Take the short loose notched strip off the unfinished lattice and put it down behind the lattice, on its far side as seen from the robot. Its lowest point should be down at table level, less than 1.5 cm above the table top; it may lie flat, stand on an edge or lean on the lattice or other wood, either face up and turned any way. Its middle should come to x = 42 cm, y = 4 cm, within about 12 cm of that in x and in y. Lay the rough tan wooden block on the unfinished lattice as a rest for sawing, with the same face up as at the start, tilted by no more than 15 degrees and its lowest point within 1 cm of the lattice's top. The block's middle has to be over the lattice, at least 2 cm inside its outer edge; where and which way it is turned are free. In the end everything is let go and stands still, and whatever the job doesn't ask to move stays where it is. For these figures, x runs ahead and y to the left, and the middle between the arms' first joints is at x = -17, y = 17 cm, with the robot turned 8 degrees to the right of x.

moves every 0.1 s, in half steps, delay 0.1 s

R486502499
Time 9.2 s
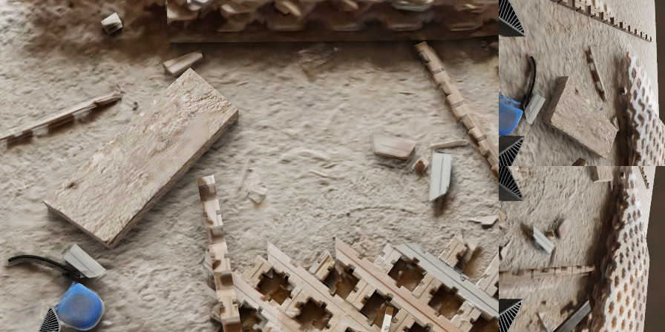C567 R591710325464556575590499544108e608700202 L428715297507559580600499492108e456703181

R472504498500502500500
R434508494498504500493
R406510492498506500493
R374508489500504502487
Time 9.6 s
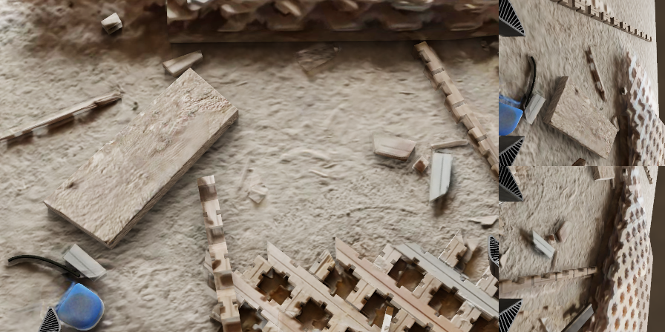C567 R584711324468557576592498540106e605702203 L428715297507559580600499492108e456703181

R360512488498506504490e451520519
R351514485498504504486e440520525
R354510487498504502490
R351514485496504504487
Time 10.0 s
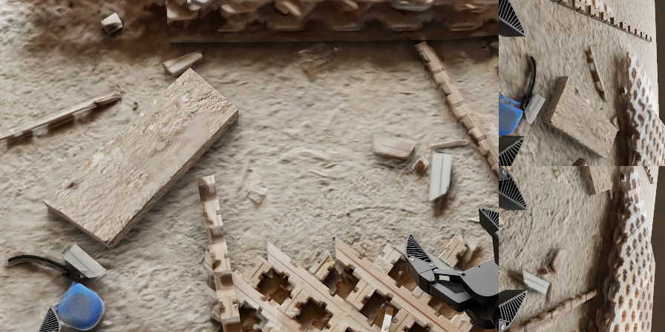C567 R559715322475558577594497533091e595705206 L428715297507559580600499492108e456703181

R348512487498504504491
R353514485498504504487
R360516490498508502491
R356518490496508500487
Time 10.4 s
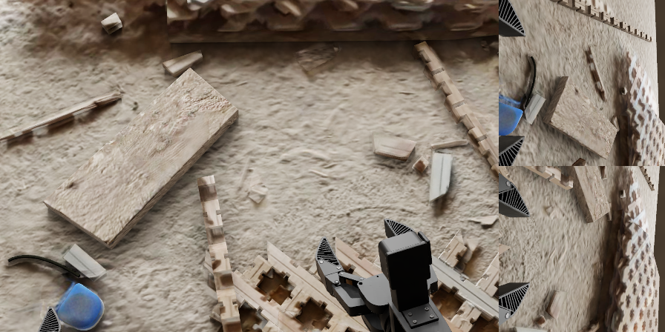C567 R532718320478559578596499528078e583708212 L428715297507559580600499492108e456703181

R352518487496506500490e477508589
R354518489498506500486
R360518490498506500490
R382522499498502500490e470490600
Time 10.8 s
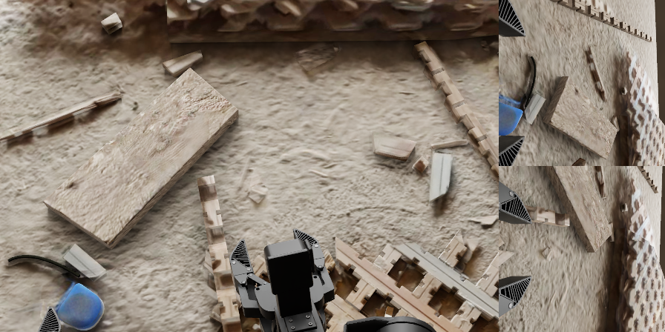C567 R501722317484562577598501519061e577708230 L428715297507559580600499492108e456703181

R407524513502502498494
R453524519
R481520519
R497510512
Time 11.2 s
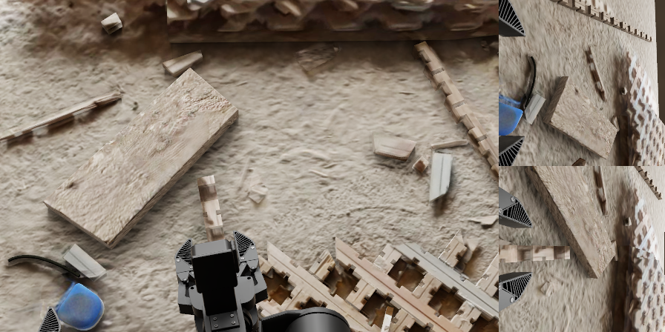C567 R489727319485562577598500518056e573707242 L428715297507559580600499492108e456703181

R500504504e507498514
Re505498512
hold
hold
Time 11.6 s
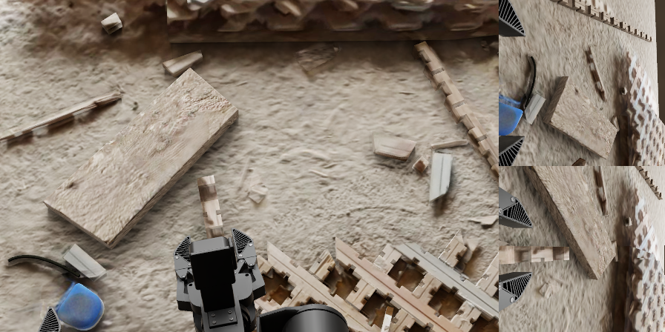C567 R489728320486562577598500518056e574706244 L428715297507559580600499492108e456703181

hold
R499508510
R499514516
R498526530500498500491
R496536542500498500491e508490537
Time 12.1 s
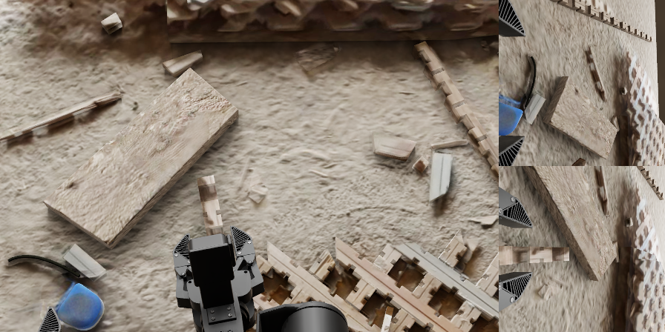C567 R488730322485562577598500519055e574706245 L428715297507559580600499492108e456703181

R499536544500502498490e506488538
R496530534500500498494
R495520520500498500495
R497514514
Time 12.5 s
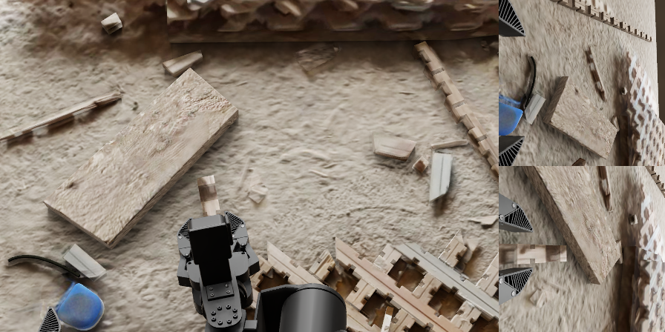C567 R487737329485562577598500519045e575704251 L428715297507559580600499492108e456703181

R500506508500500500460e505494518
R500502502500502500460e505494516
R500498502502500500467
R498500500500500500477
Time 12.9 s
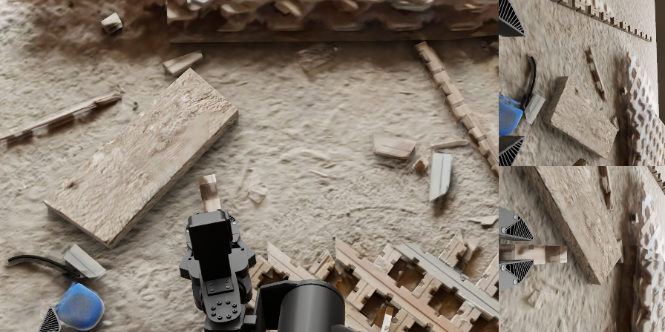C567 R487738331485562577598500519024e575704253 L428715297507559580600499492108e456703181

R500500500500500500477
R498498500500500500477
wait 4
R500490500
R500478500
R502450508
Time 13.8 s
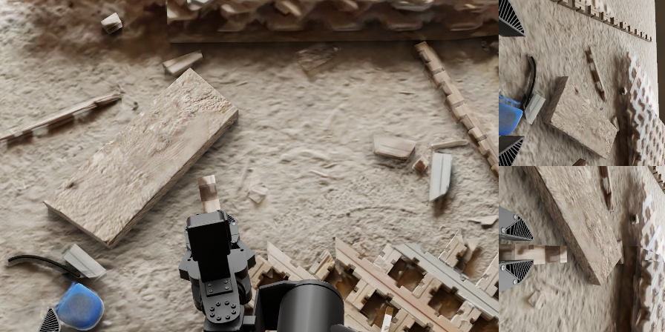C567 R487737330485562577598500519024e575703254 L428715297507559580600499492108e456703181

R505428514500498502490
R525440560502490502490e537476558
R548466601504482502490e568464578
R574486633504482498490
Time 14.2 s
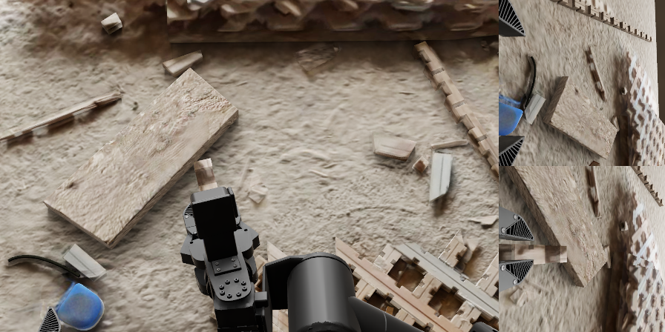C567 R489728336479563575597501526024e579700260 L428715297507559580600499492108e456703181

R572494630502480498490
R572496632504480498490
R574498633504482498490
R575504627502482496490
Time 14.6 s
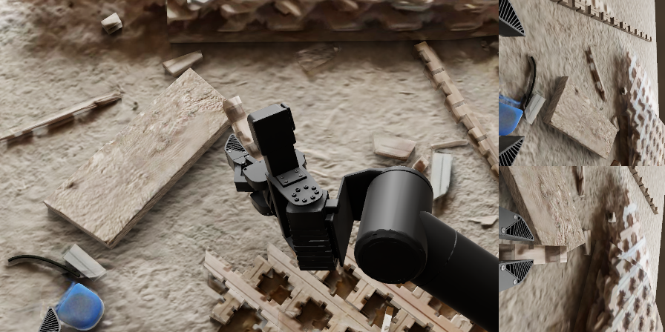C567 R501728360466562571591502542024e593691274 L428715297507559580600499492108e456703181

R571510620502482496490
R551536583502490498490
R531562546
R510570509
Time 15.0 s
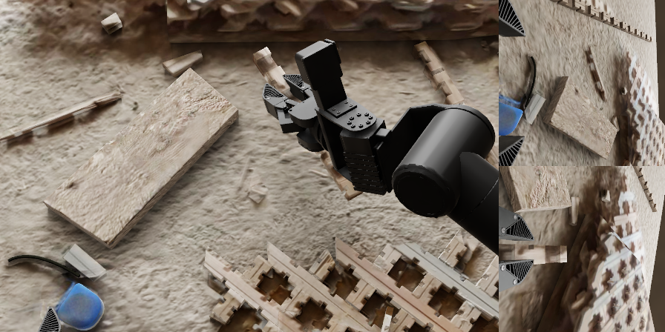C567 R512732381459561568586500551024e598682281 L428715297507559580600499492108e456703181

R502558498
R498536496
R500522498e491514489
R500508500e494510492
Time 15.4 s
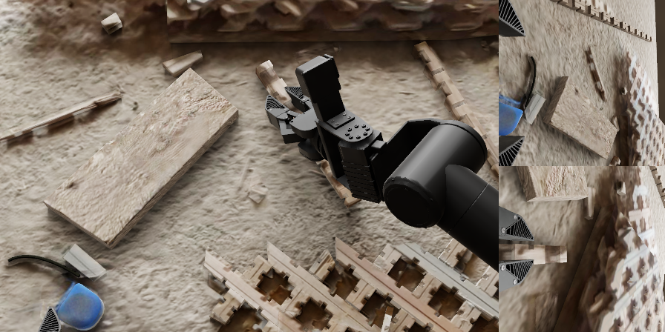C567 R512742381460562567586500551024e597684280 L428715297507559580600499492108e456703181

R500504498
hold
hold
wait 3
R502502500500498500522
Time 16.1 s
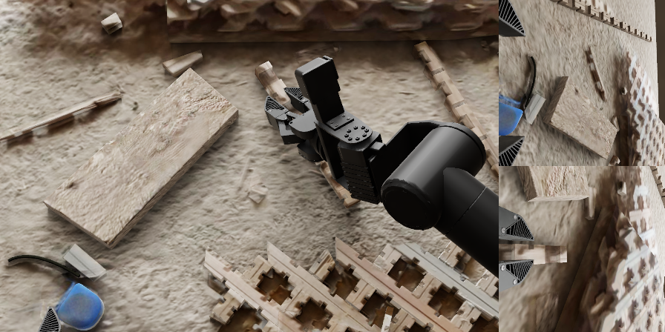C567 R512742381459562568586500551024e596685279 L428715297507559580600499492108e456703181

R502502500500498500522
R504502500500500498519
R502500500500500498508
hold
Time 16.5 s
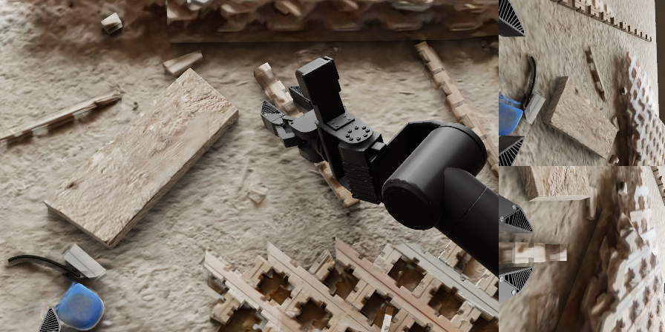C567 R512743381459562567586500552044e596685279 L428715297507559580600499492108e456703181

hold
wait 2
R502486496
R504474492
R517444487502500502505
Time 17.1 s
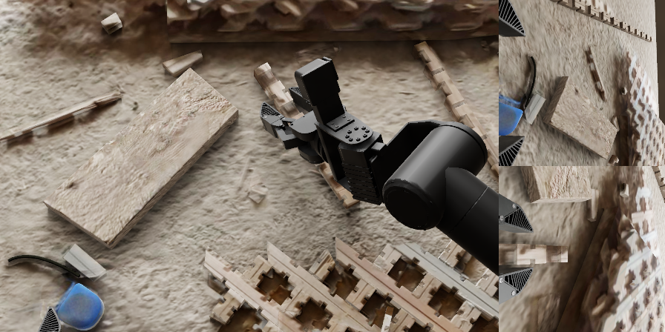C567 R512742380459562567585500552045e598685279 L428715297507559580600499492108e456703181

R525424479500500502505
R561424480500492500505
R589430483498484498500
R625450493496480494500
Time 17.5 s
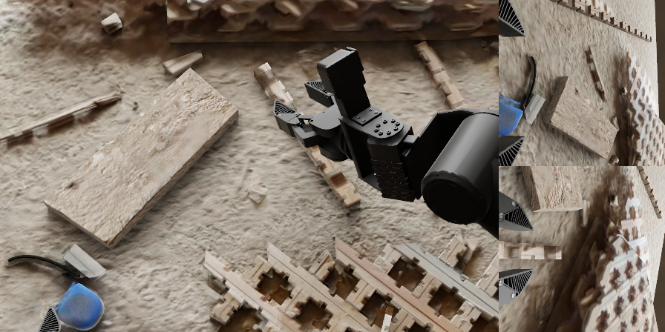C567 R520729375456563563582501557049e608681278 L428715297507559580600499492108e456703181

R626454495498476496500e598446476
R634458498498478494500e592444469
R633464494496478494500
R622468497496480494500
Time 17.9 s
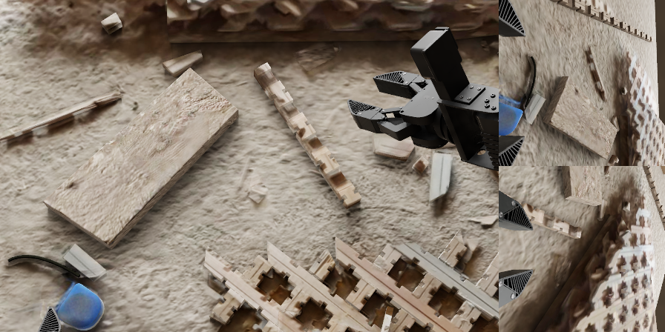C567 R544721372447567552570501571050e628670274 L428715297507559580600499492108e456703181

R610468500498484494500
R576478500500490496500
R550486503500494498500
R520494499
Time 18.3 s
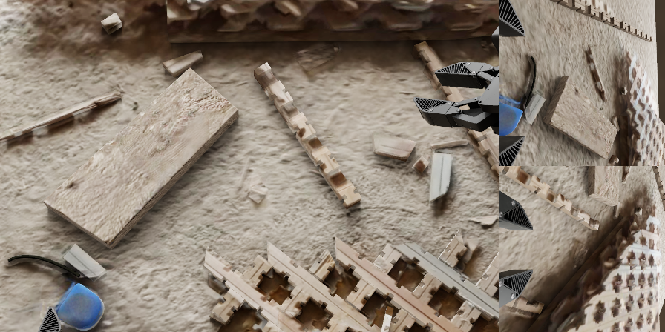C567 R563716371443569544562500579050e638660269 L428715297507559580600499492108e456703181

R510496505
R500496502
R500496502
R500496502
R500496502
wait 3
L509502513498502502500
L517506525498506502500
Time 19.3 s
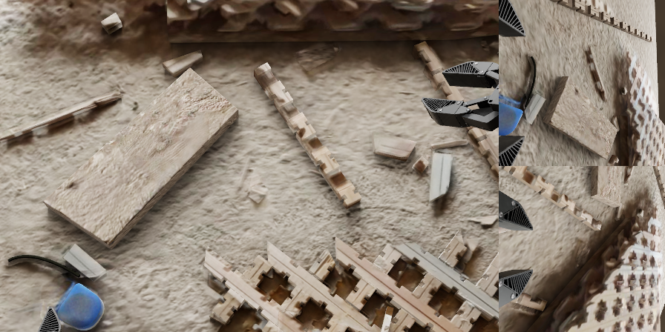C567 R565716371443570544561500579050e639658269 L428715297507560580600499492108e455703182

L537510554496514504500
L552516575494516508500
L568516598493522510500
L580520609491526510500
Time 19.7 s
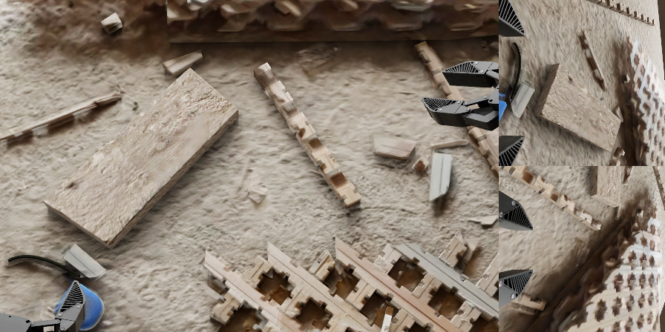C567 R565715371443570544561500579050e639658269 L436718309512563577598502483108e448703192

L579520615489526511500
L579518615489526511500
L579516617491526512500
L577518615491526512500
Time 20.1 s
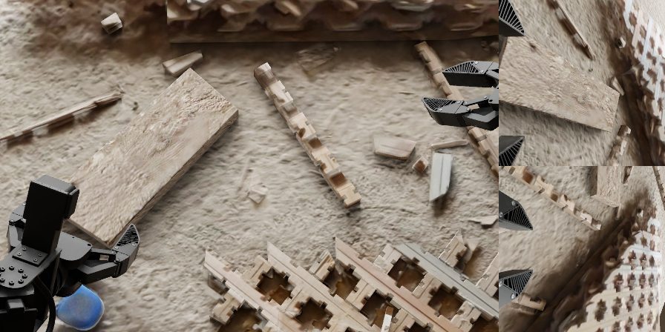C567 R565715371443570544561500579050e639658269 L452723331520570568594507465108e439701216

L577518615489526511500
L577518615489526511500
L579516615491526510500
L577518615491526512500
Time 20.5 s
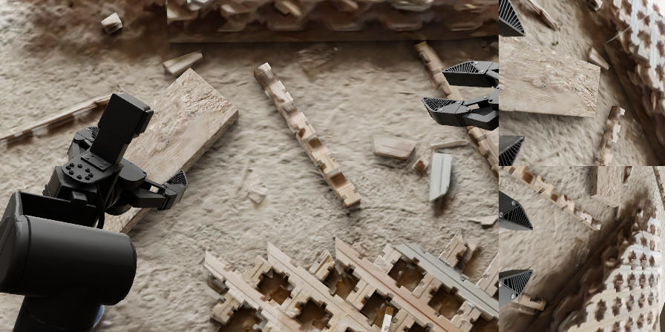C567 R565715371443570544561500579050e639658269 L468728354526577559585510448108e440693242

L570522606491522512500
L564524600491520510500
L544532571494512506500
L523536547
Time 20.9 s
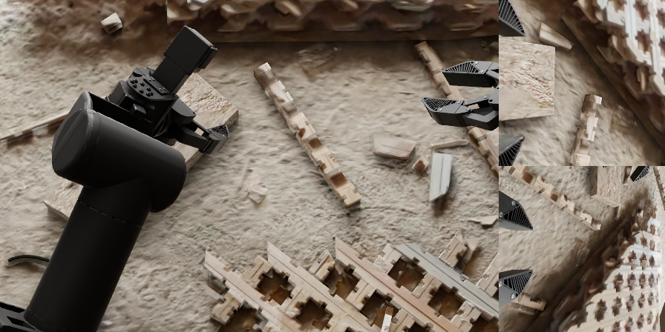C567 R565715371443570544561500579050e639658269 L482734374530581550575512435108e449681263

L511534525
L507522512
L502506506e496488508
L500500502e492490506
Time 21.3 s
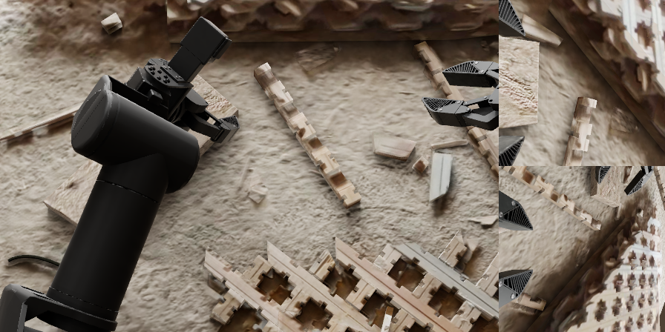C567 R565715371443570544561500579050e639658269 L485739379530582548574511434108e455678268

L494498504
hold
hold
hold
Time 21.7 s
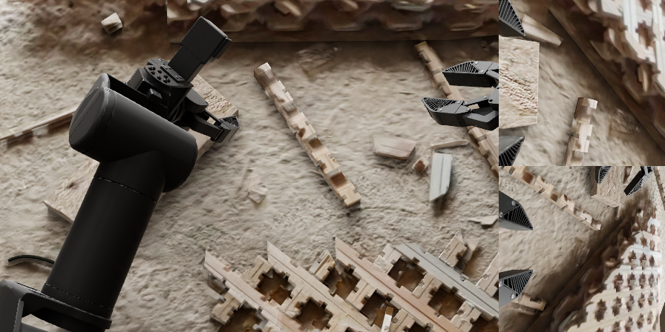C567 R565715371443570544561500579050e639658269 L485740379530582548575512434108e454677268

hold
L498498498
L494498494500498502500
L492506494
L496514496
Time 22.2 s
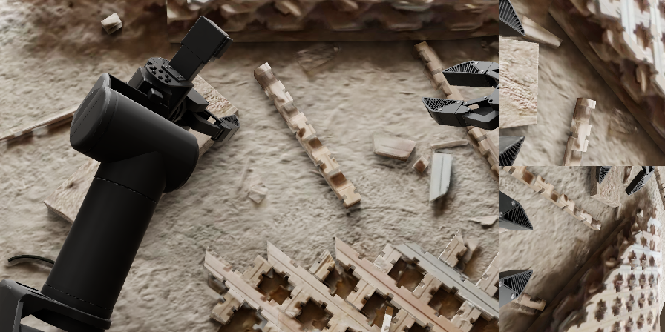C567 R565715371443570544561500579050e639658269 L484739379529582549575513435108e454677268

L496520498
L496522498e492496500
L496518500e490492503
L486508505
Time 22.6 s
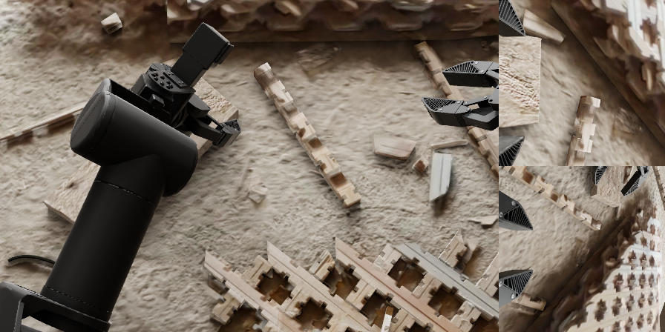C567 R565715371443570544561500579050e639658269 L485742379529582549575512435108e454677268

L485504509
L486504507498500498500
L494506504494500492500
L494506502491498489500
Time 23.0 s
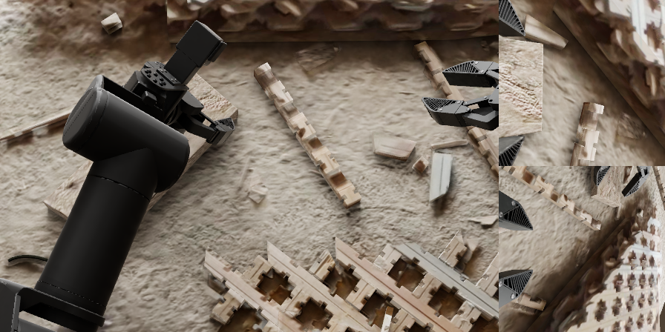C567 R565715371443570544561500579050e639658269 L483743380530582548575511434109e454675269

L494510500489498489500
L496510500491500489500
L494516496494498494500
L492520494e492494502
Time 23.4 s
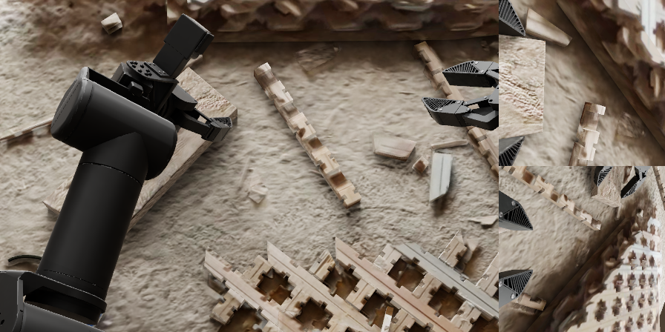C567 R565715371443570544561500579050e639658269 L483745380537583543575501434109e455671272

L492520492e486498497
L485518489
L490512491
L490510491
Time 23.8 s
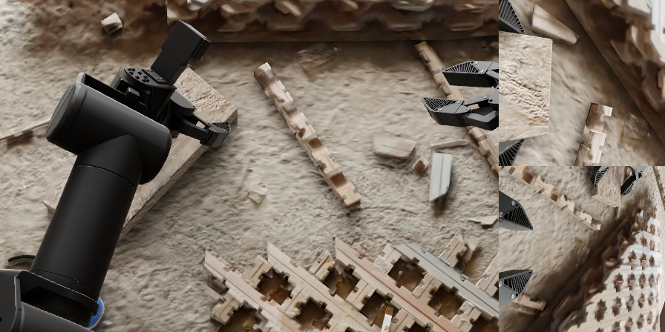C567 R565715371443570544561500579050e639658269 L482748379537583543575500434109e454671272

L492508494498500500460
L494504496500500500460
L494504498500500500460
L496504498498500500460
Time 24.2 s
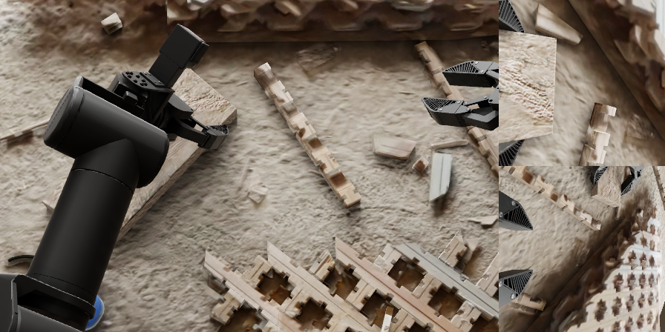C567 R565715371443570544561500579050e639658269 L481748378537583543575500434108e453672271

L496504498498498500460
L496504498
L498504496
L498504498
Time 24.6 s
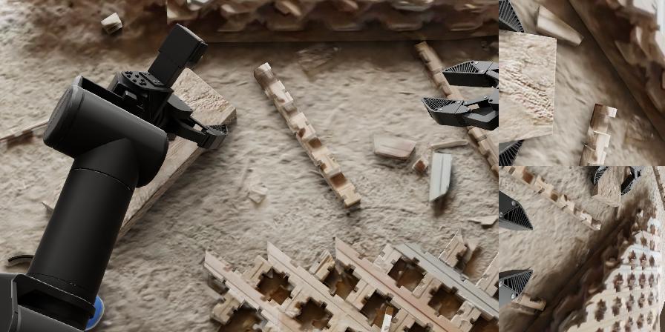C567 R565715371443570544561500579050e639658269 L481748378537583543576500434108e453672271

L498504498
L498504498
L498504498
L498504498
L498504498
L498504498
L498504498
L498504498
L498504498
L498504498
L500492498502500498490
L500482500506500494490
L504452504515500487490
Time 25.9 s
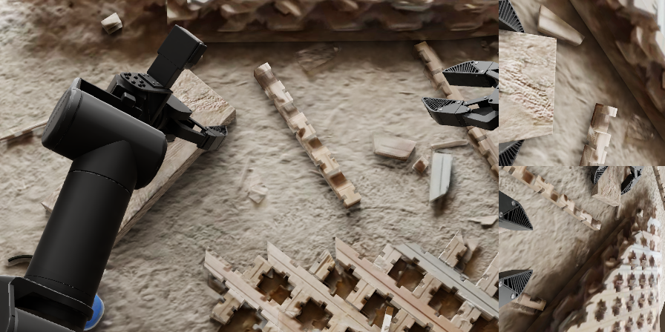C567 R565715371443570544561500579050e639658269 L481748378537582543576500435108e451673269

L508424508523500481490
L518390507534506472490
L526368504540512464490
L526360498542516462490
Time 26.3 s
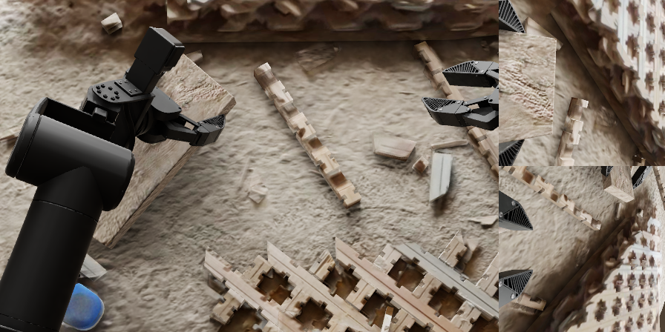C567 R565715371443570544561500579050e639658269 L483733378550567555574499433108e441679261

L524364493540516462490
L525368489540516460490
L521372489538516460490
L521372481534518460490
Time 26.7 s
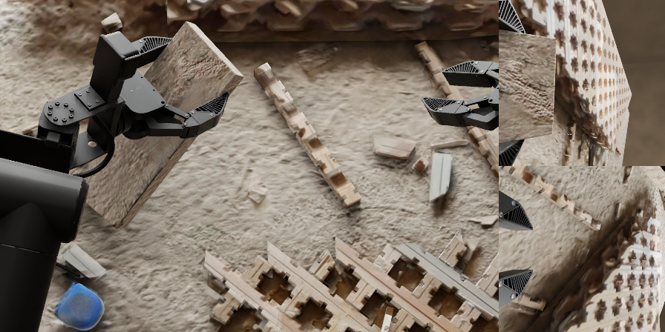C567 R565715371443570544561500579050e639658269 L488707376571533562566499425108e435685251

L520370475534518460490
L529380450524520471490e509520483
L534394428515524481490e495516476
L542414404511524491490
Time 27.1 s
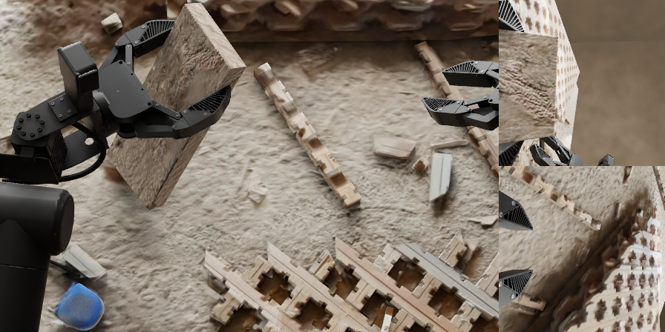C567 R565715371443570544561500579050e639658269 L493686367584505554554498416108e436688246

L541446390506524498490
L541474376504524500490
L539486374504522498490
L540494372504520498490e486522425
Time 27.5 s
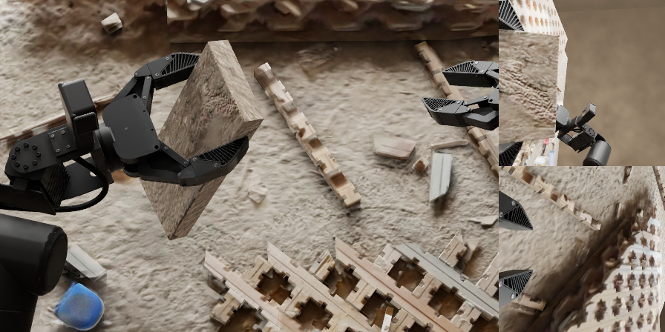C567 R565715371443570544561500579050e639658269 L501678345592501539539499408108e430691236

L540496372502520500490e492520425
L537494380502520498490
L533494390504518498490
L527494409504514498490
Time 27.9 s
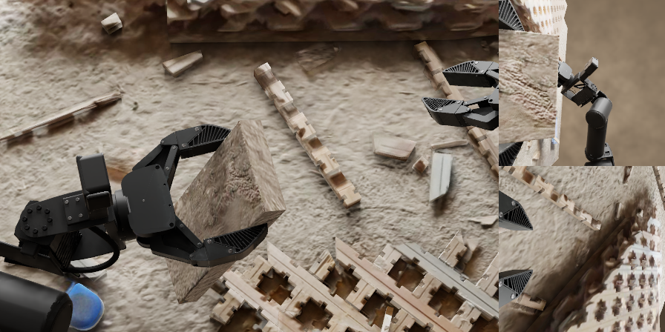C567 R565715371443570544561500579050e639658269 L509679320597501526526498403108e428694222

L522492425504512498490
L515490449504510500490
L510488467504506500490
L505486484
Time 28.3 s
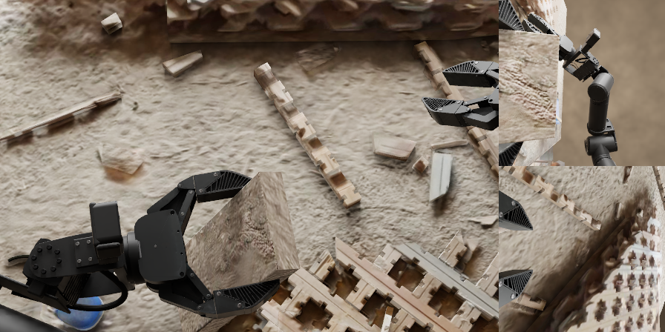C567 R565715371443570544561500579050e639658269 L513680307598501519519499402108e426694214

L502488494
L500486498
L500486498
L500486498
L502486498
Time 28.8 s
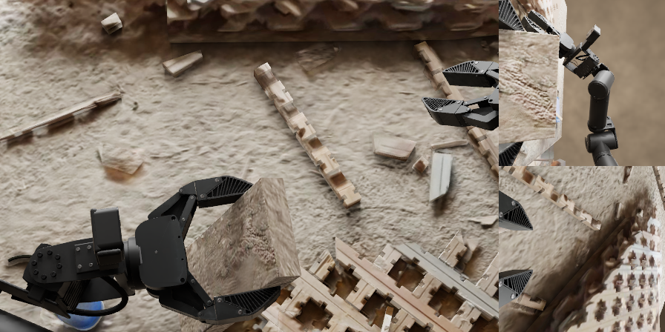C567 R565715371443570544561500579050e639658269 L513680306598501519519499402108e425694213

L502490500
L500494500
L500496500
hold
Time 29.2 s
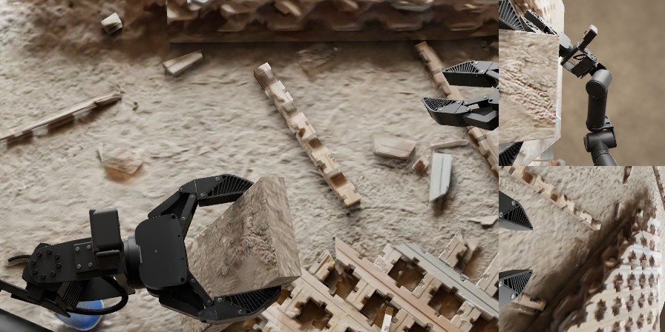C567 R565715371443570544561500579050e639658269 L513679306598501518518500402108e425694213

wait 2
L492504500
L482508497
L464526494
L450540493498500504490
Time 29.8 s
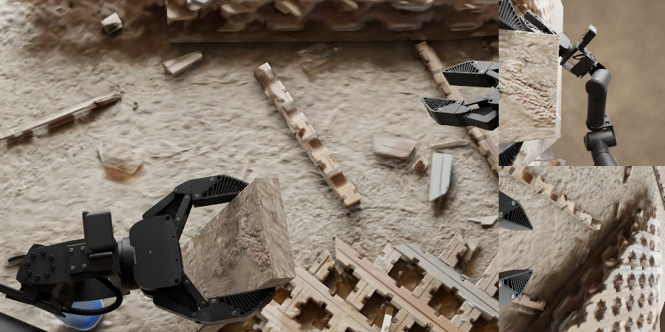C567 R565715371443570544561500579050e639658269 L511679305598500518518501402108e425693212

L494558502493500516490
L541566510492498528490
L570562506494502530490
L570560506494502532490
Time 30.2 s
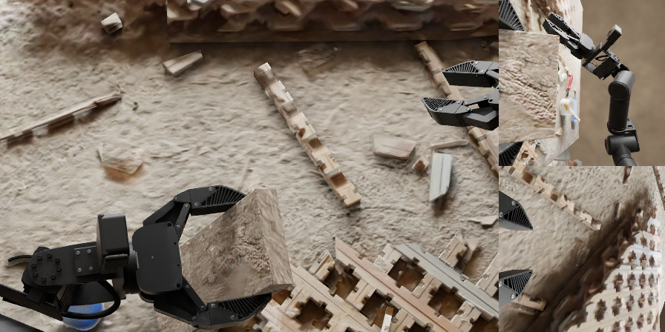C567 R565715371443570544561500579050e639658269 L512691306597514518519500402108e424692213

L568568510494500534490
L566572508492502534490e527510556
L562576506492502534490e533510558
L558578505492500534490
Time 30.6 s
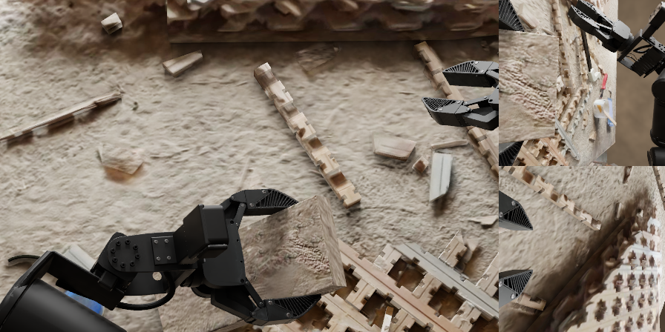C567 R565715371443570544561500579050e639658269 L525704309591537517519501402108e427693224

L552582503492502534490
L546584503492502532490
L536578502494502532490
L530574500494502532490
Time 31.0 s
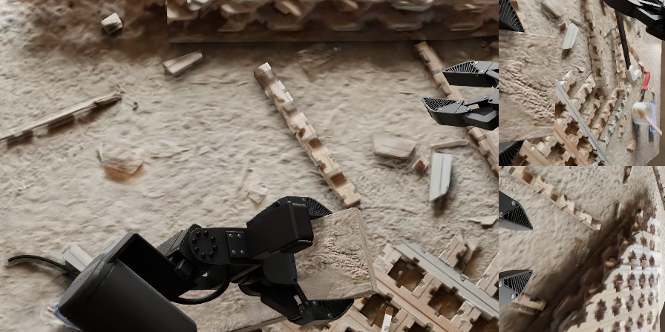C567 R565715371443570544561500579050e639658269 L535720310580559515519500402108e434693236

L522566501494500530490
L516560501494500526490
L510552499495502522490
L506546498497502520490
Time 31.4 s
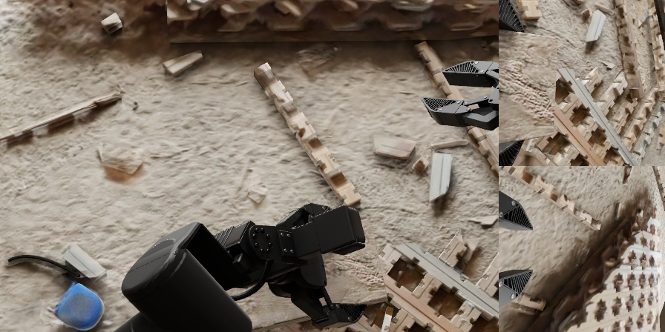C567 R565715371443570544561500579050e639658269 L538733311567574513518500402108e440692245

L504540498497500518490
L502538500497500518490
L502530498497500514490
L502522498497500510490
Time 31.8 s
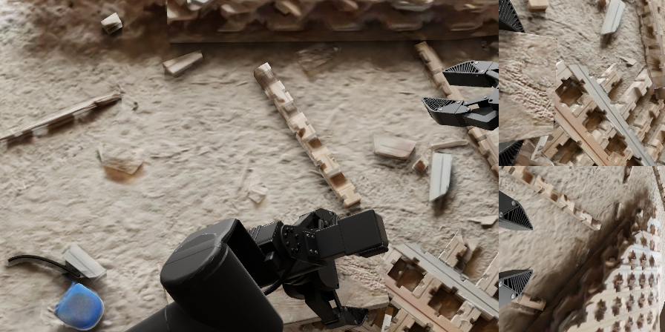C567 R565715371443570544561500579050e639658269 L539741310557581511518500402108e444691250

L500512500
L500506500
L498504500
L498504500
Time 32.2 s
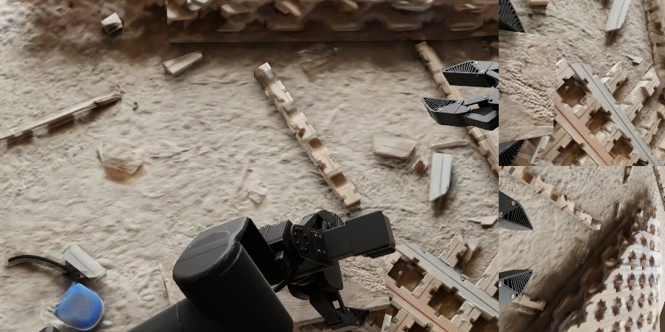C567 R565715371443570544561500579050e639658269 L539742310555583510518500402108e446690252

L498504500
L498504500
hold
hold
hold
L500502500500500500514
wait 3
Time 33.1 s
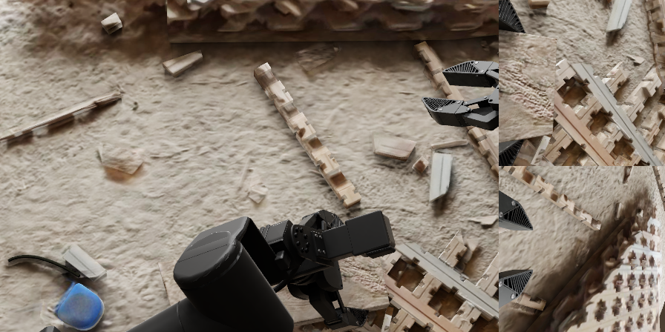C567 R565715371443570544561500579050e639658269 L539743310555583510518500402108e446690252

hold
L502490498
L504480500
L506460500
L508446502
L494426500502500496500
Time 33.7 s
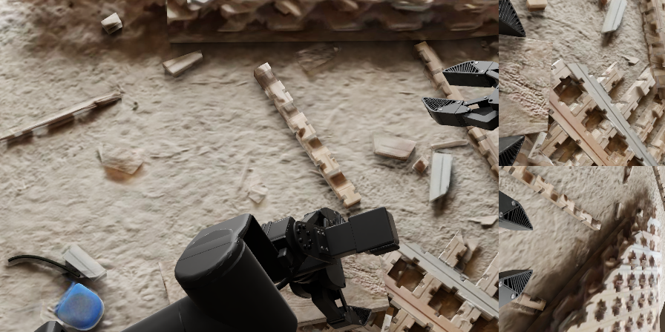C567 R565715371443570544561500579050e639658269 L540736310555583510518499402108e445688253

L478414497502500492500
L458422494505500486500
L448434491505500480500
L457460489503498484500
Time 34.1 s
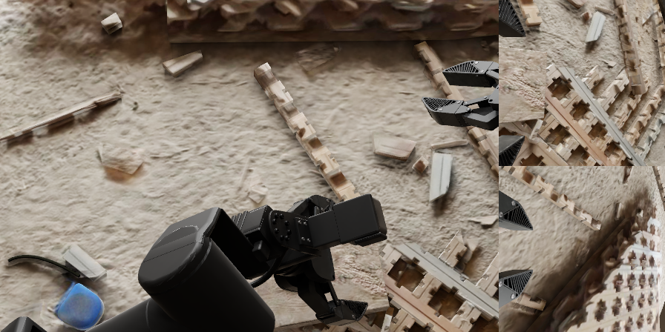C567 R565715371443570544561500579050e639658269 L535722309561578511517500402108e440686253

L470476492503498490500
L488488493
L494498498
hold
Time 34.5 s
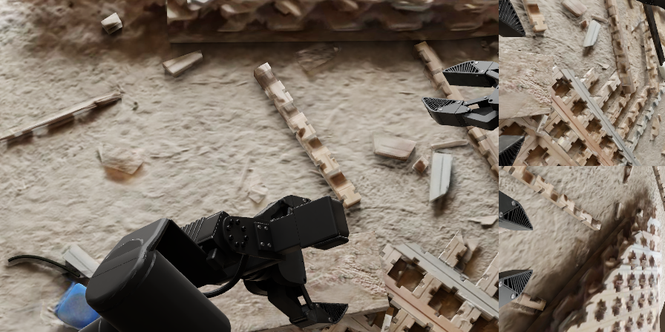C567 R565715371443570544561500579050e639658269 L530717308566574513518501402108e434687247

hold
hold
hold
hold
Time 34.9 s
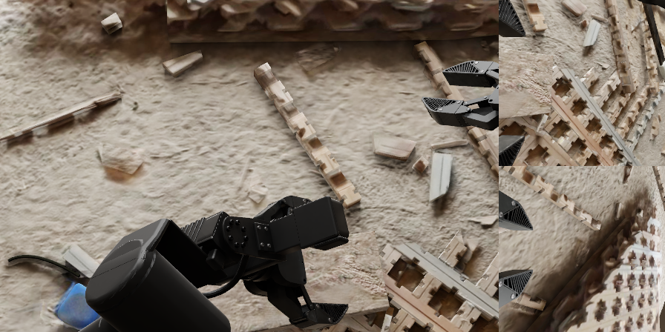C567 R565715371443570544561500579050e639658269 L530717307566574512518501402108e434687247

hold
hold
hold
hold
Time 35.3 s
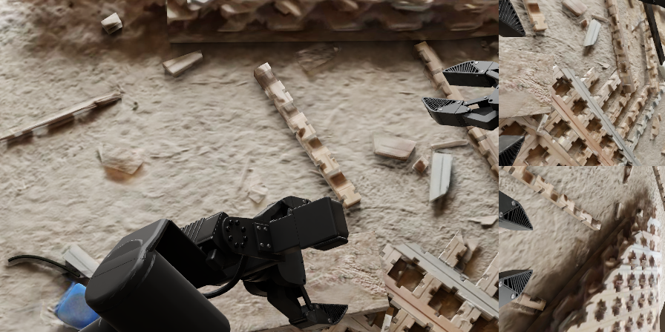C567 R565715371443570544561500579050e639658269 L530717307566574512518500402108e434687247

hold
hold
hold
hold
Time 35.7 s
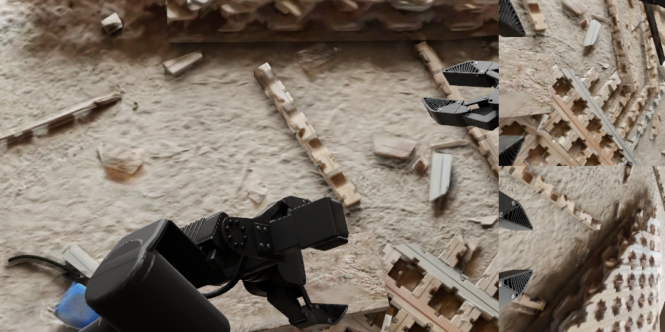C567 R565715371443570544561500579050e639658269 L530717307566574512518500402108e434687247

done
